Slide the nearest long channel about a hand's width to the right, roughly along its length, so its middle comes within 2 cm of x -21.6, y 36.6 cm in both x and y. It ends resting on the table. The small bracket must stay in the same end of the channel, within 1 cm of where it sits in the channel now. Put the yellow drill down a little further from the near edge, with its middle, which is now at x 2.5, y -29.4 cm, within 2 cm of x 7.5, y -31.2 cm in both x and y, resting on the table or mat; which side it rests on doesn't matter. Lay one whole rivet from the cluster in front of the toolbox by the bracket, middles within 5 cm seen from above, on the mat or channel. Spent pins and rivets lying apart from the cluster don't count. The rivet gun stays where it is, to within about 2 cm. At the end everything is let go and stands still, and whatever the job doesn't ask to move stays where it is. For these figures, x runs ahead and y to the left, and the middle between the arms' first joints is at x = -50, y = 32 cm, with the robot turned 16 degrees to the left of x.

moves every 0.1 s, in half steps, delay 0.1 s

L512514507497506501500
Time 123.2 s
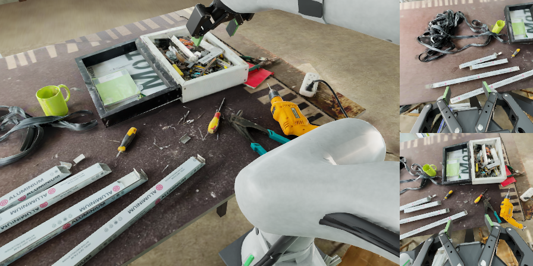C546 R509580399472587540584502555087e581539266 L360581296473587541582499558088e460537183

L524528515494512501500
L538546526493520500500
L542550531492524502500
L554566538488530500494
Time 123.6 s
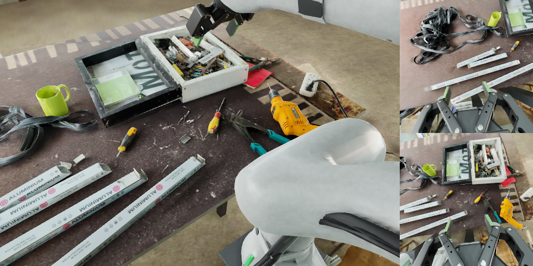C546 R509580399472587540584502555087e581539266 L366588299477589539588502548088e458536182

L562574541487534502494
L568582542486536500492
L571582542487536502500
L575584539486536500495
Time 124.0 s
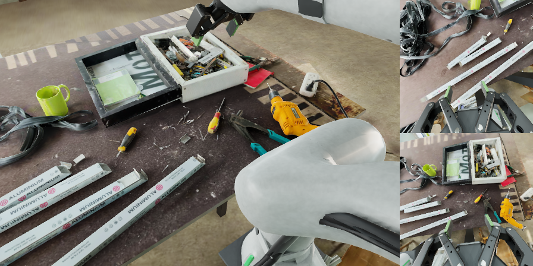C546 R509580399472587540584502555087e581539266 L380604307486593534597507523080e448532182

L576584538486538500500
L575584535486538500495
L575584535486538500500
L578586530486538500494
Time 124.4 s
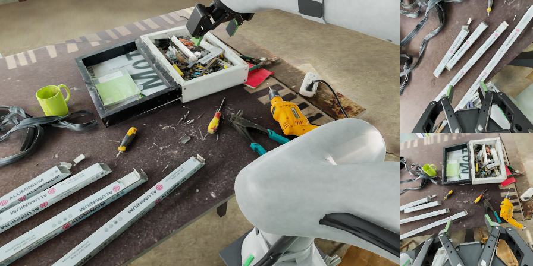C546 R509580399472587540584502555087e581539266 L396623314494596526599508493074e436522191

L579586528486536500500
L579584525487536502494
L579584525486538500500
L576580521486536500495
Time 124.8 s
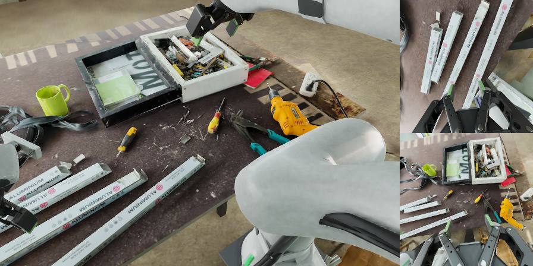C546 R509580399472587540584502555087e581539266 L413641319498599516593507464068e427513211

L573576519486534500500
L564566514490530501500
L557560510490524501500
L545548507493520500500
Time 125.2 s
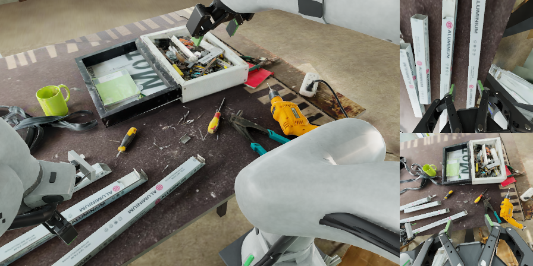C546 R509580399472587540584502555087e581539266 L428657321500600506581503442064e425510235

L541540509493518500500
L528530508494514501500
L523524505494510501500
L510510504
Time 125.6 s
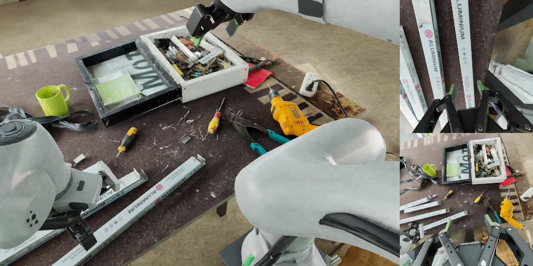C546 R509580399472587540584502555087e581539266 L435664322500600501574500433064e426512247

hold
hold
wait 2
L499520494
L498538492
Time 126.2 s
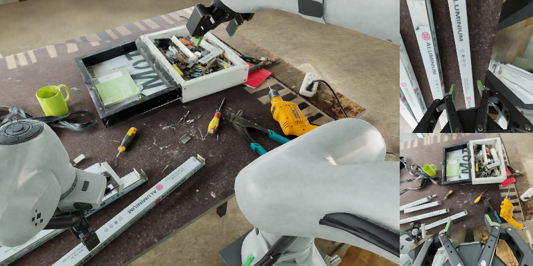C546 R509580399472587540584502555087e581539266 L436666322500600499573500431064e426512250

L499540494
L499530502
L498520503
L499522502
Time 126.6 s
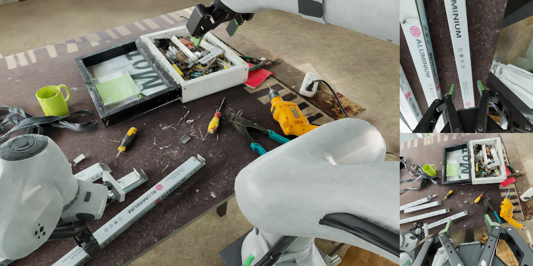C546 R509580399472587540584502555087e581539266 L436673321500600500573500431064e426514257

L499522502
L501518503
L501514503
L502510501500500500460
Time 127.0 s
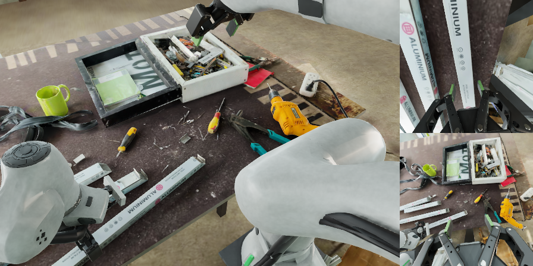C546 R509580399472587540584502555087e581539266 L435676321500600500573500431064e426516261

L502506501500500500460
L501502503500500500460
L501502503500500500460
L502502501500500500460
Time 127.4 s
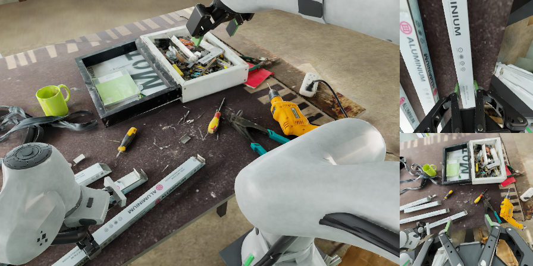C546 R509580399472587540584502555087e581539266 L436677321500600499573500432040e426516262

L502502501500500500461
L502498501500500500461
L502492501500500500461
L502492501
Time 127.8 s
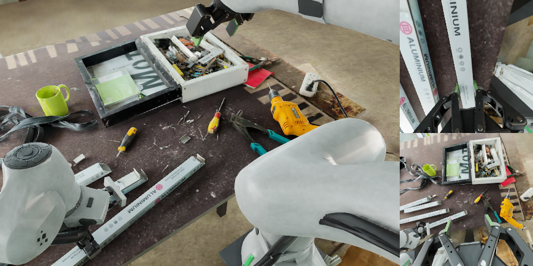C546 R509580399472587540584502555087e581539266 L436677321500600500573500432039e426516262

L500492500
hold
hold
hold
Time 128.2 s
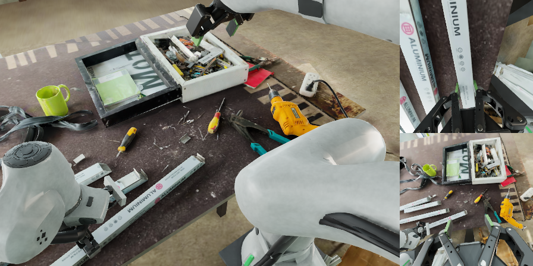C546 R509580399472587540584502555087e581539266 L436676321500600500573500432039e426516262

L513498510
L522498521500502500490
L535500534
L541502540
L545502542500502500490
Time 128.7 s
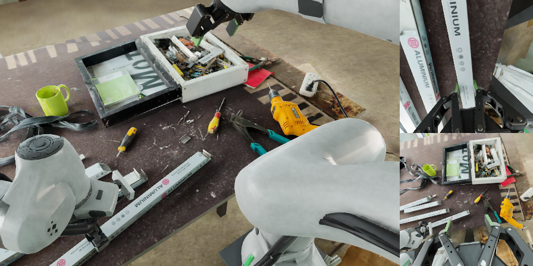C546 R509580399472587540584502555087e581539266 L441676326500600500572500431039e427517264

L545502542
L542502542500502500490
L542502542
L525500525
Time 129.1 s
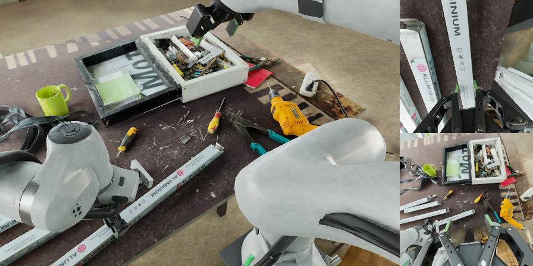C546 R509580399472587540584502555087e581539266 L450676334500600500571500430039e430519268

L521502520
L520502522500502500490
L527502529
L520502517
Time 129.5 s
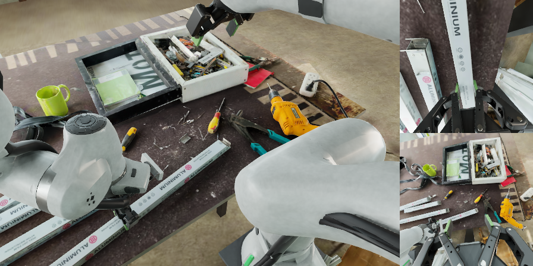C546 R509580399472587540584502555087e581539266 L455676339501600500570500429039e431521271

L511502512
L510504511
L513506513
L511506512
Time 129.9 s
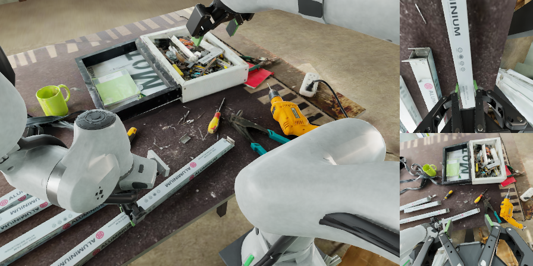C546 R509580399472587540584502555087e581539266 L458677342501600500570500429039e432522273

L510504514
L509504512499502502490
L510504511
L509504508
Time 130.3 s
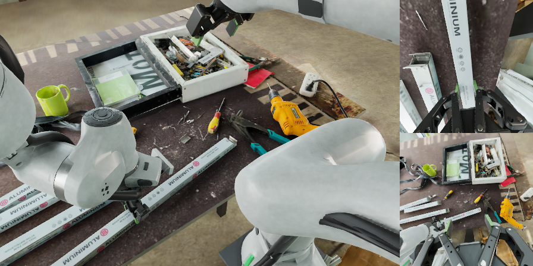C546 R509580399472587540584502555087e581539266 L460677344500600499570499429039e433523275

L504504505
L502504504
L502504504
L502504504
L502504504
L502504504
L502504504
L502504504
L502504504
L502504504
L502504504
L502504504
R511514512498502499500 L502502504502500501523
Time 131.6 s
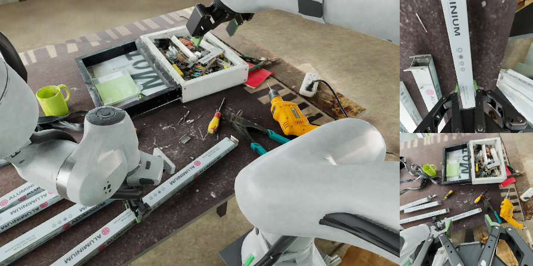C546 R509580399472587540584502555087e581538266 L460677344500600499570500428039e434524275

R522528521497504498500 L502502504502500501523
R538546538492506497500 L502502504501500498523
R541552544490508496500 L498502499500500500516
R552564556489510495495 L497492498500500500507
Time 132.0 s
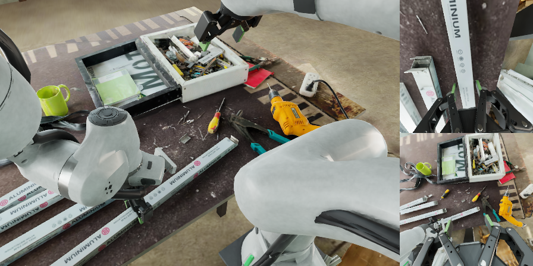C546 R514587403475589537586503551087e578534269 L461678345500600500570500428059e434524276

R560570563490510494495 L501484498
R567578567489510495495 L499468497
R565578569487512494500 L499456494
R564578571487512494500 L495438492
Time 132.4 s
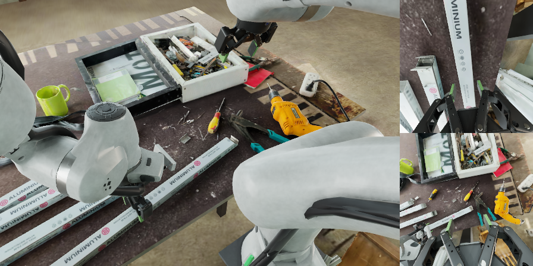C546 R527603416481593531590504544081e570522282 L461673345500600500570501428062e433522272

R566578572487512494500 L492428490
R567578570487512494495 L481414486
R564578568487512494495 L472406480
R562578571487510494494 L454402472
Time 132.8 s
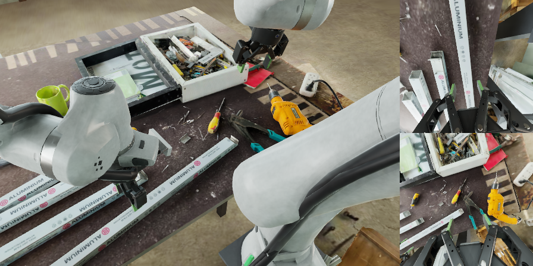C546 R542621430488597522594504534077e562513306 L458657344500600501570501428062e431516259

R564580571487510494500 L444404465
R564578571486512496500 L435418460
R563578570486512496500 L433430461
R561576569489510495500 L439446462
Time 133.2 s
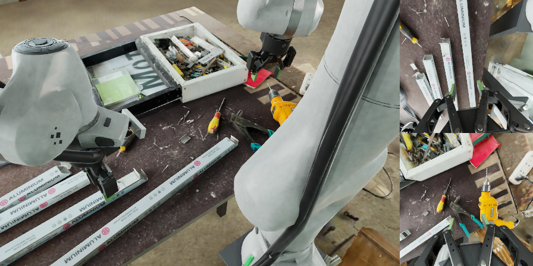C546 R556638443494599513597503525073e550513334 L446638338499600500570501428062e427511239

R559574567489510495500 L445452468
R551564558488510497494 L457460471
R547556553489508498494 L461466476
R536544544492506497495 L470476479
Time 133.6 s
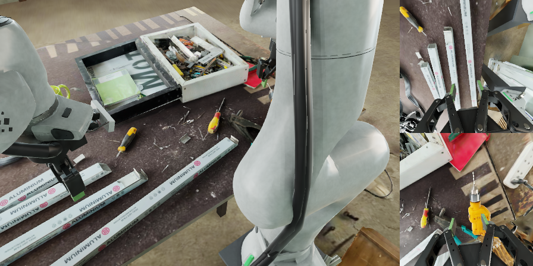C546 R568653456499600504599501517069e539522359 L435629332500600500570500428062e425510225

R532538536494506499500 L476482485
R521526527496504500500 L489492491
R517520522496504500500 L496498495
R506510509 L498500496
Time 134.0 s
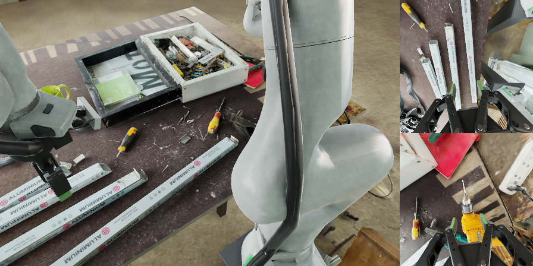C546 R575661462500600500599500513066e538530370 L432625330500600500570500428062e424511220

R500502504
hold
hold
hold
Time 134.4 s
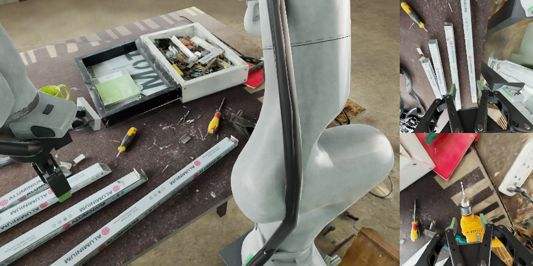C546 R575662463500600499599500512066e538531371 L432625330500600500570500428062e424511220

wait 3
R500528488500496500500
R499550478
R503546483503496499500
R501534498
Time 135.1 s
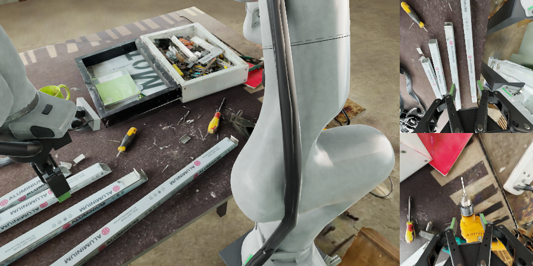C546 R575667460500600499599500514066e538532372 L431625330500600500570500428062e424511220

R500526504
R502536501
R502532504
R500520504
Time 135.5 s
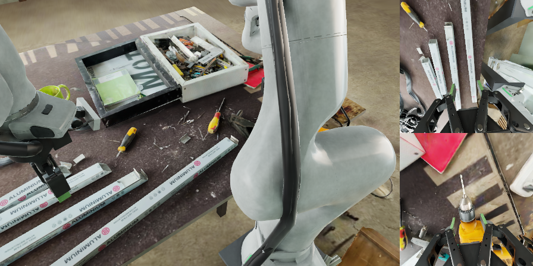C546 R575674459500600499599500515066e538535375 L431625330500600500570500428062e424511220

R502512504500500500460
R503512502500500500460
R501508506500500500460
R500504504500500500460
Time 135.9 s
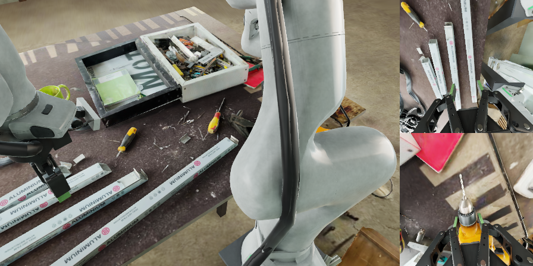C546 R575677459500600499599500514050e538537377 L431625330500600500570500428062e424511220

R499502502500500500460
R499502502500500500460
R499492502500500500460
R499480502
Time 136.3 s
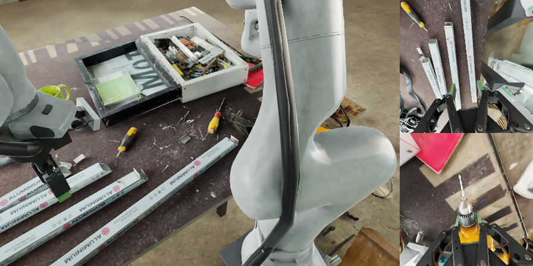C546 R575677460500600499599500514046e538537377 L431625330500600500570500428062e424511220

R499480502
R498484503
R495494504
R495498504
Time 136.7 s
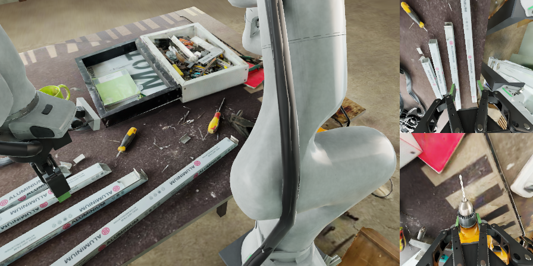C546 R576675459500600499599500515045e538536376 L431625330500600500570500428062e424511220

R497496505
R497496505
R497496505
R495496504
R496498502
R498498503
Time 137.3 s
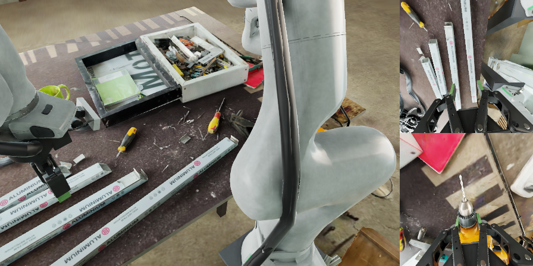C546 R575675459501600499599499514045e538536376 L431625330500600500570500428062e424511220

R498498503
R498498503
R498498503
R498498503
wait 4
R498498511
R500498519502498501490
R503500530
R507500538502496501490
R510500541500494500490
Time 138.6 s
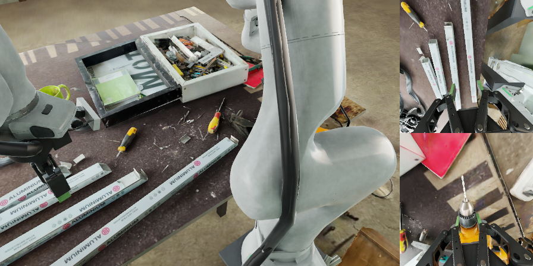C546 R575675463500600499599500515044e538537377 L431625330500600500570500428062e424511220

R509498543500494500460
R510500530501496498460
R510500525503496499460
R513500525
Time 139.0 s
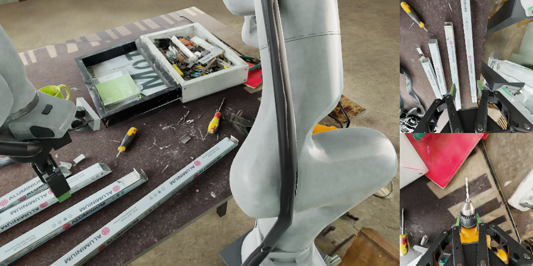C546 R575675469500600498599501517042e538540380 L431625330500600500570500428062e424511220

R514498530
R514500523
R513504517501496498490
R513506517
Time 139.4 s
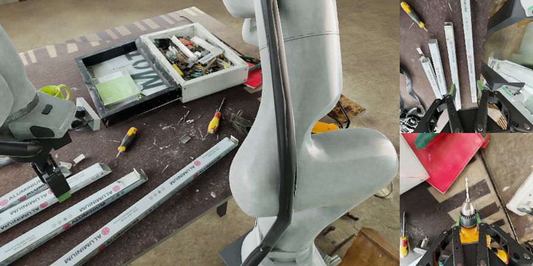C546 R576675472499600499598501517042e539542382 L431625330500600500570500428062e424511220

R514508523502494497490
R514508523504494498490
R514510518503494499490
R500500500500500500490
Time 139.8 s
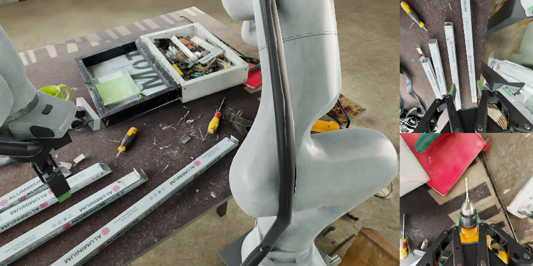C546 R575676473499600498598501518042e539544383 L431625330500600500570500428062e424511220

R500500500
hold
hold
hold
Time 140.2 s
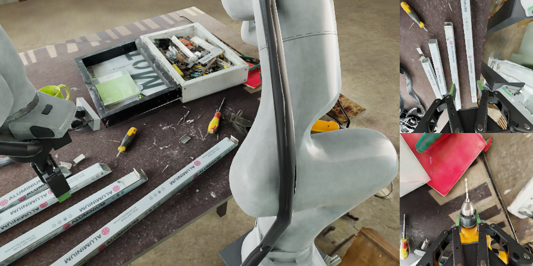C546 R575676474499600498598501518042e539544383 L431625330500600500570500428062e424511220

hold
R503500499500498500526
R503500499500498500526
R503500499500498500526
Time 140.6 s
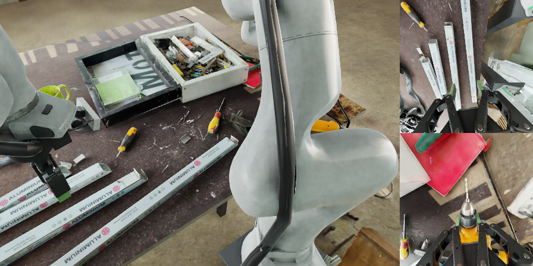C546 R575675474499600499598501518045e539544383 L431625330500600500570500428062e424511220

R503502495500500500519
R504498493498500499511
R503488499
R498468499
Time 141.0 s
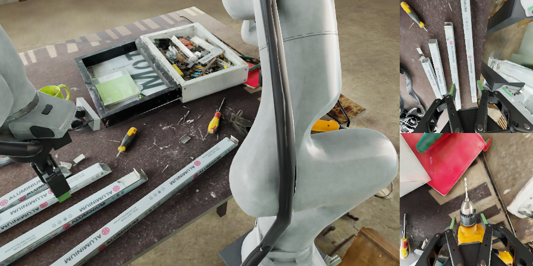C546 R575675474499600499598501518068e539543382 L431625330500600500570500428062e424511220

R496454495
R477442488
R461438480
R425452470498510499500
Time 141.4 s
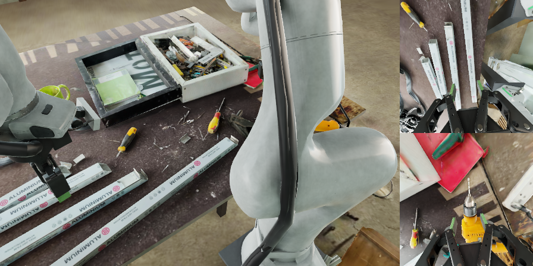C546 R573666474499600499598501518068e539539379 L431625330500600500570500428062e424511220

R406466463498518499500
R392490459499520497489
R391500460502522497489
R392512459501522498477
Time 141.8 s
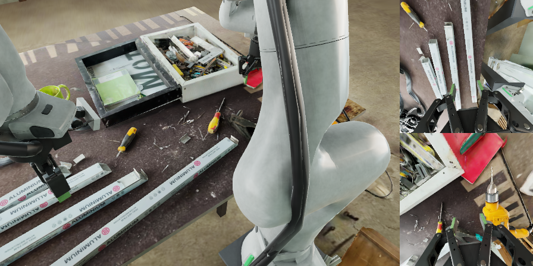C546 R550659466498600498600502505061e532530368 L431625330500600500570500428062e424511220

R392516459499522497486
R392518461499522497473
R389520462502520497482
R394520462501520498474
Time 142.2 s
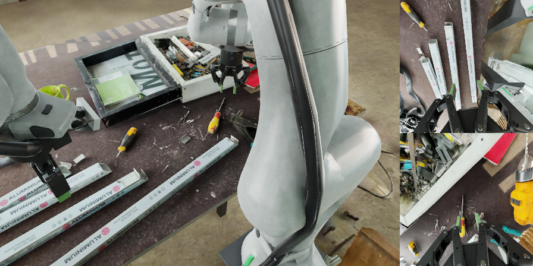C546 R525662458499600499599501489039e524528362 L431625330500600500570500428062e424511220

R400518464501520498480
R412516471501518498489
R420516474501516498500
R437516477500514500500
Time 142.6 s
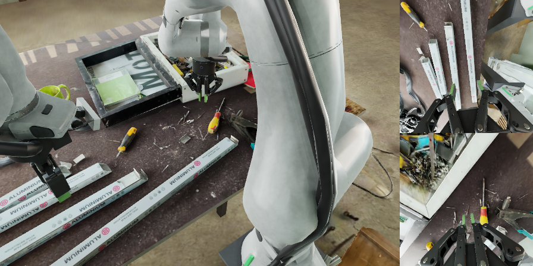C546 R504666450499600499597500475016e517528359 L431625330500600500570500428062e424511220

R447512483500510500500
R462508488501508498500
R469506493501506498500
R487504499
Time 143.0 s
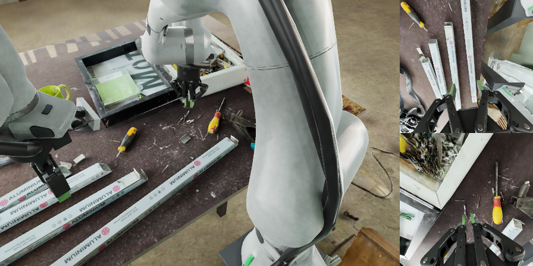C546 R493668446499600499595500468016e513529357 L431625330500600500570500428062e424511220

hold
R505502503
hold
hold
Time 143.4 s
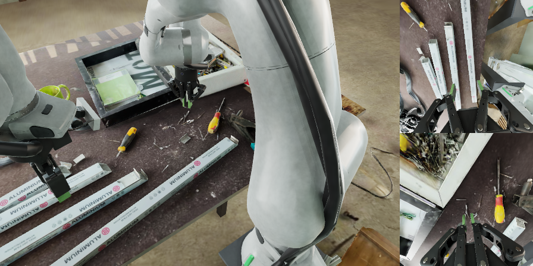C546 R492668446500600500594500467016e512529357 L431625330500600500570500428062e424511220

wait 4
R503522507
R506546513
R503552514500502500500
R499538509
R494514501
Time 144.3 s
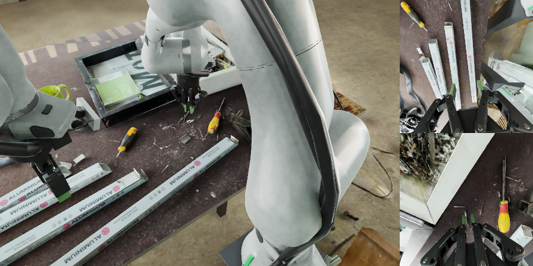C546 R493676448501600499594499467016e510534361 L431625330500600500570500428062e424511220

R497510501
R500510500
R499508502
R499502502501500503484
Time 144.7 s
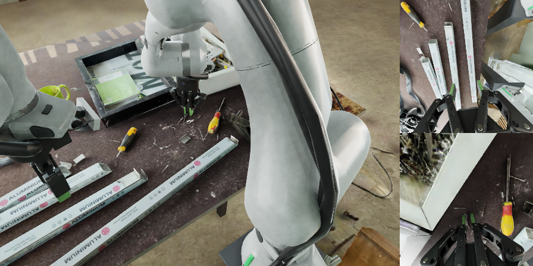C546 R493678448501600499594499467016e509535363 L431625330500600500570500428062e424511220

R499500502501500503484
R500500500500500500487
R498500499500502500495
R498488499500502500495
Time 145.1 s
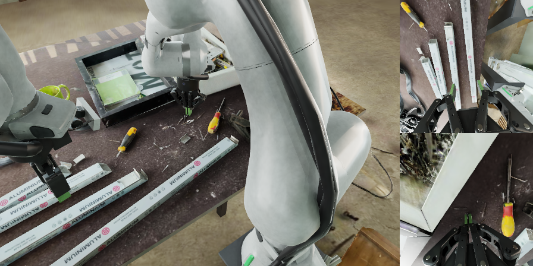C546 R493679448500600499594500467005e509535363 L431625330500600500570500428062e424511220

R500476500500500500495
R501444498
R502424497
R503448495
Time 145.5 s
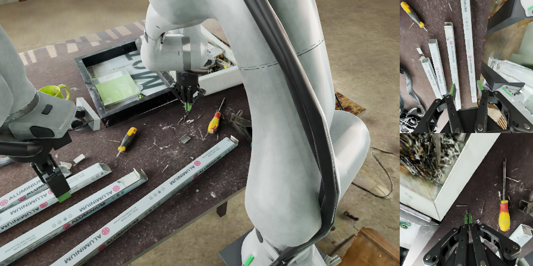C546 R492674449500600500594500467005e510533361 L431625330500600500570500428062e424511220

R503486495
R504512498
R499506502
R497496501
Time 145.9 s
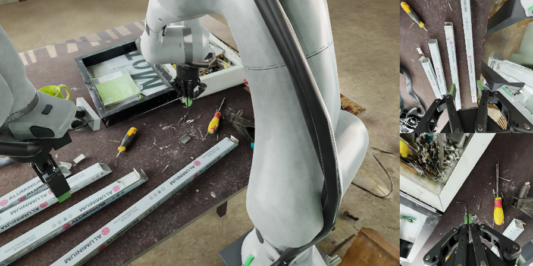C546 R493668449500600499594500467005e512530358 L431625330500600500570500428062e424511220

hold
hold
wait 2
R512500484
R523500470
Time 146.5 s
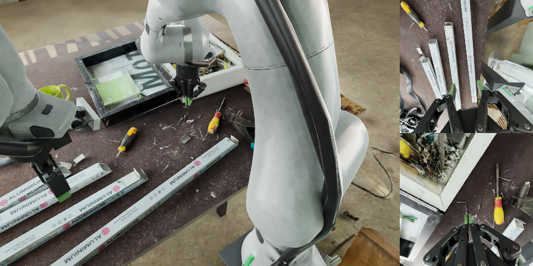C546 R493667448500600499594500466005e513529357 L431625330500600500570500428062e424511220

R538498453
R545496446
R555498431
R562498423
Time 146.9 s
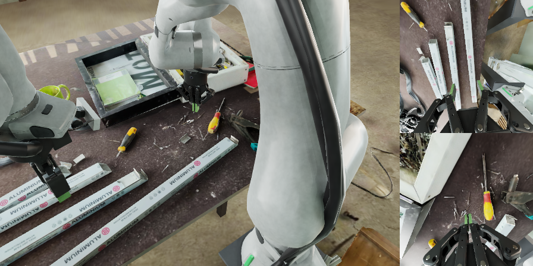C546 R501667438500600499594500466005e519524353 L431625330500600500570500428062e424511220

R566498421
R564496424
R558496430
R553496434
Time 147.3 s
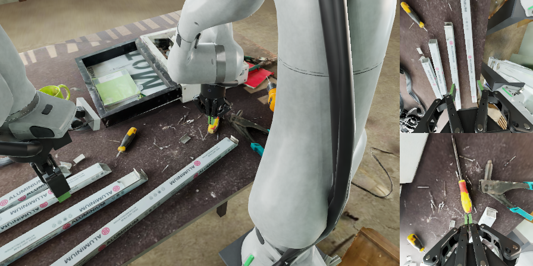C546 R514667422500600499594500466005e529517345 L431625330500600500570500428062e424511220

R544500445
R541502453
R531512465
R524518473
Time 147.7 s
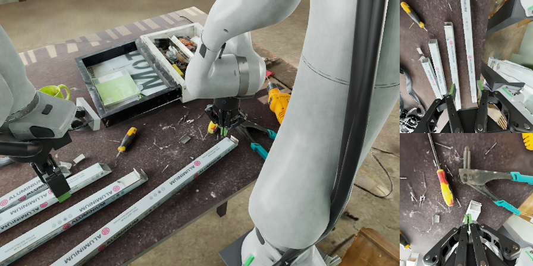C546 R523667410500600499594500466005e538513339 L431625330500600500570500428062e424511220

R512524489
R504524498
R500518504
R500510504
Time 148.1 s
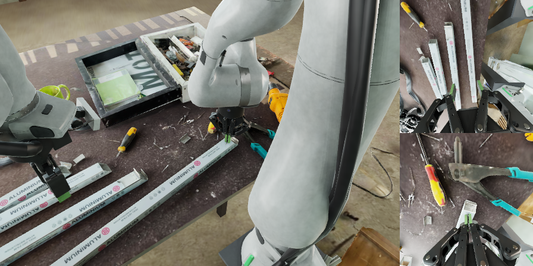C546 R526671407500600499594500466005e537514340 L431625330500600500570500428062e424511220

R502502504
hold
hold
hold
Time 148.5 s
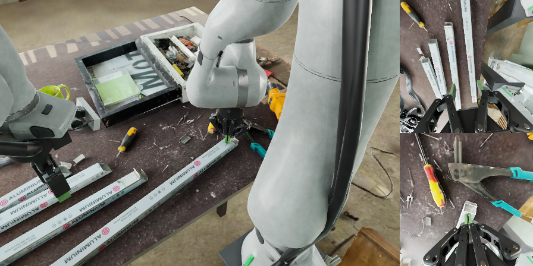C546 R526672407500600499594500466005e535515341 L431625330500600500570500428062e424511220

R499500502500500500517
R499500502500500500517
R499500502500500500516
R500500500500500500507
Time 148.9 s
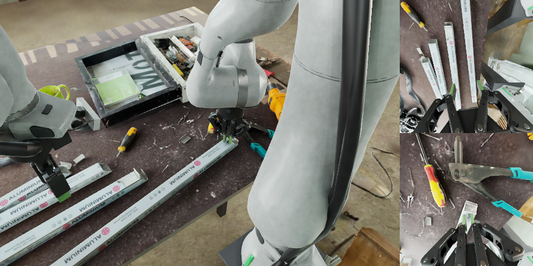C546 R526672407500600499594500466018e535514341 L431625330500600500570500428062e424511220

R500492500
R500486500
R500464500
R499450497
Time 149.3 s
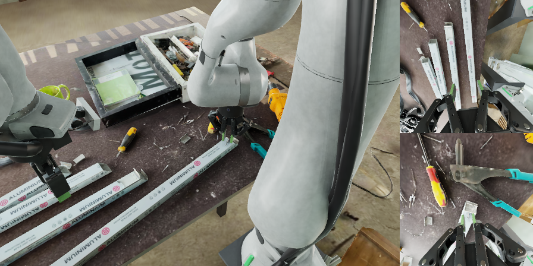C546 R526670408500600500594500466022e538514339 L431625330500600500570500428062e424511220

R500432496
R503428495
R505418496
R502410497
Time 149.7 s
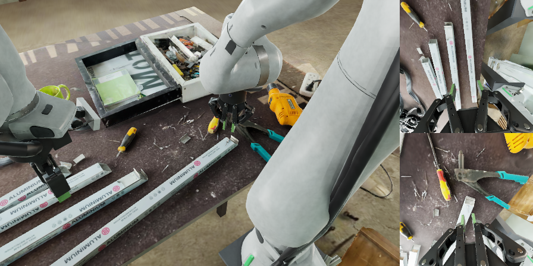C546 R526656408499600500594501466022e553511328 L431625330500600500570500428062e424511220

R501444498
R502484497
R501512498
R497504501
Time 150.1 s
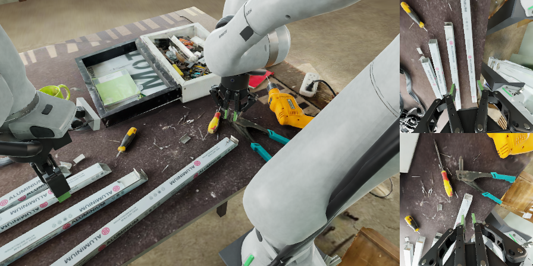C546 R526647407500600499594500466022e562511319 L431625330500600500570500428062e424511220

hold
hold
hold
hold
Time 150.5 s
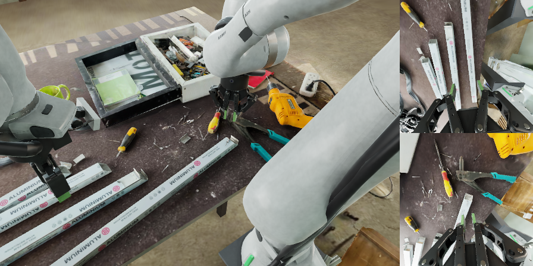C546 R526647408500600499594500466022e561511320 L431625330500600500570500428062e424511220

hold
hold
hold
hold
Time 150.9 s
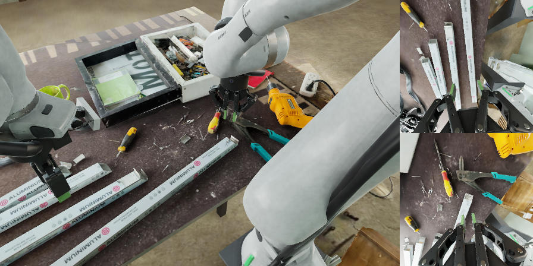C546 R526647407500600499594500466022e561511319 L431625330500600500570500428062e424511220

hold
hold
hold
hold
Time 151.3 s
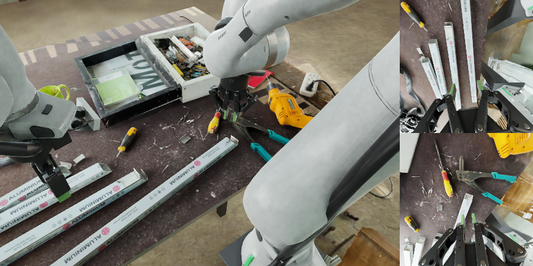C546 R526647407500600499594500466022e561511319 L431625330500600500570500428062e424511220

hold
hold
hold
hold
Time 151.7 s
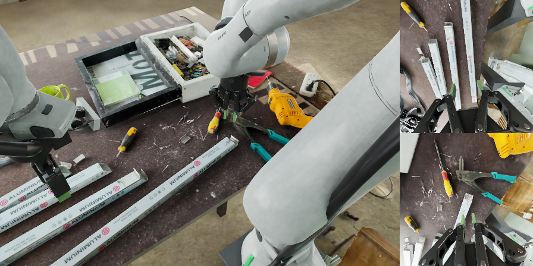C546 R526647407500600499594500466022e561511319 L431625330500600500570500428062e424511220

done
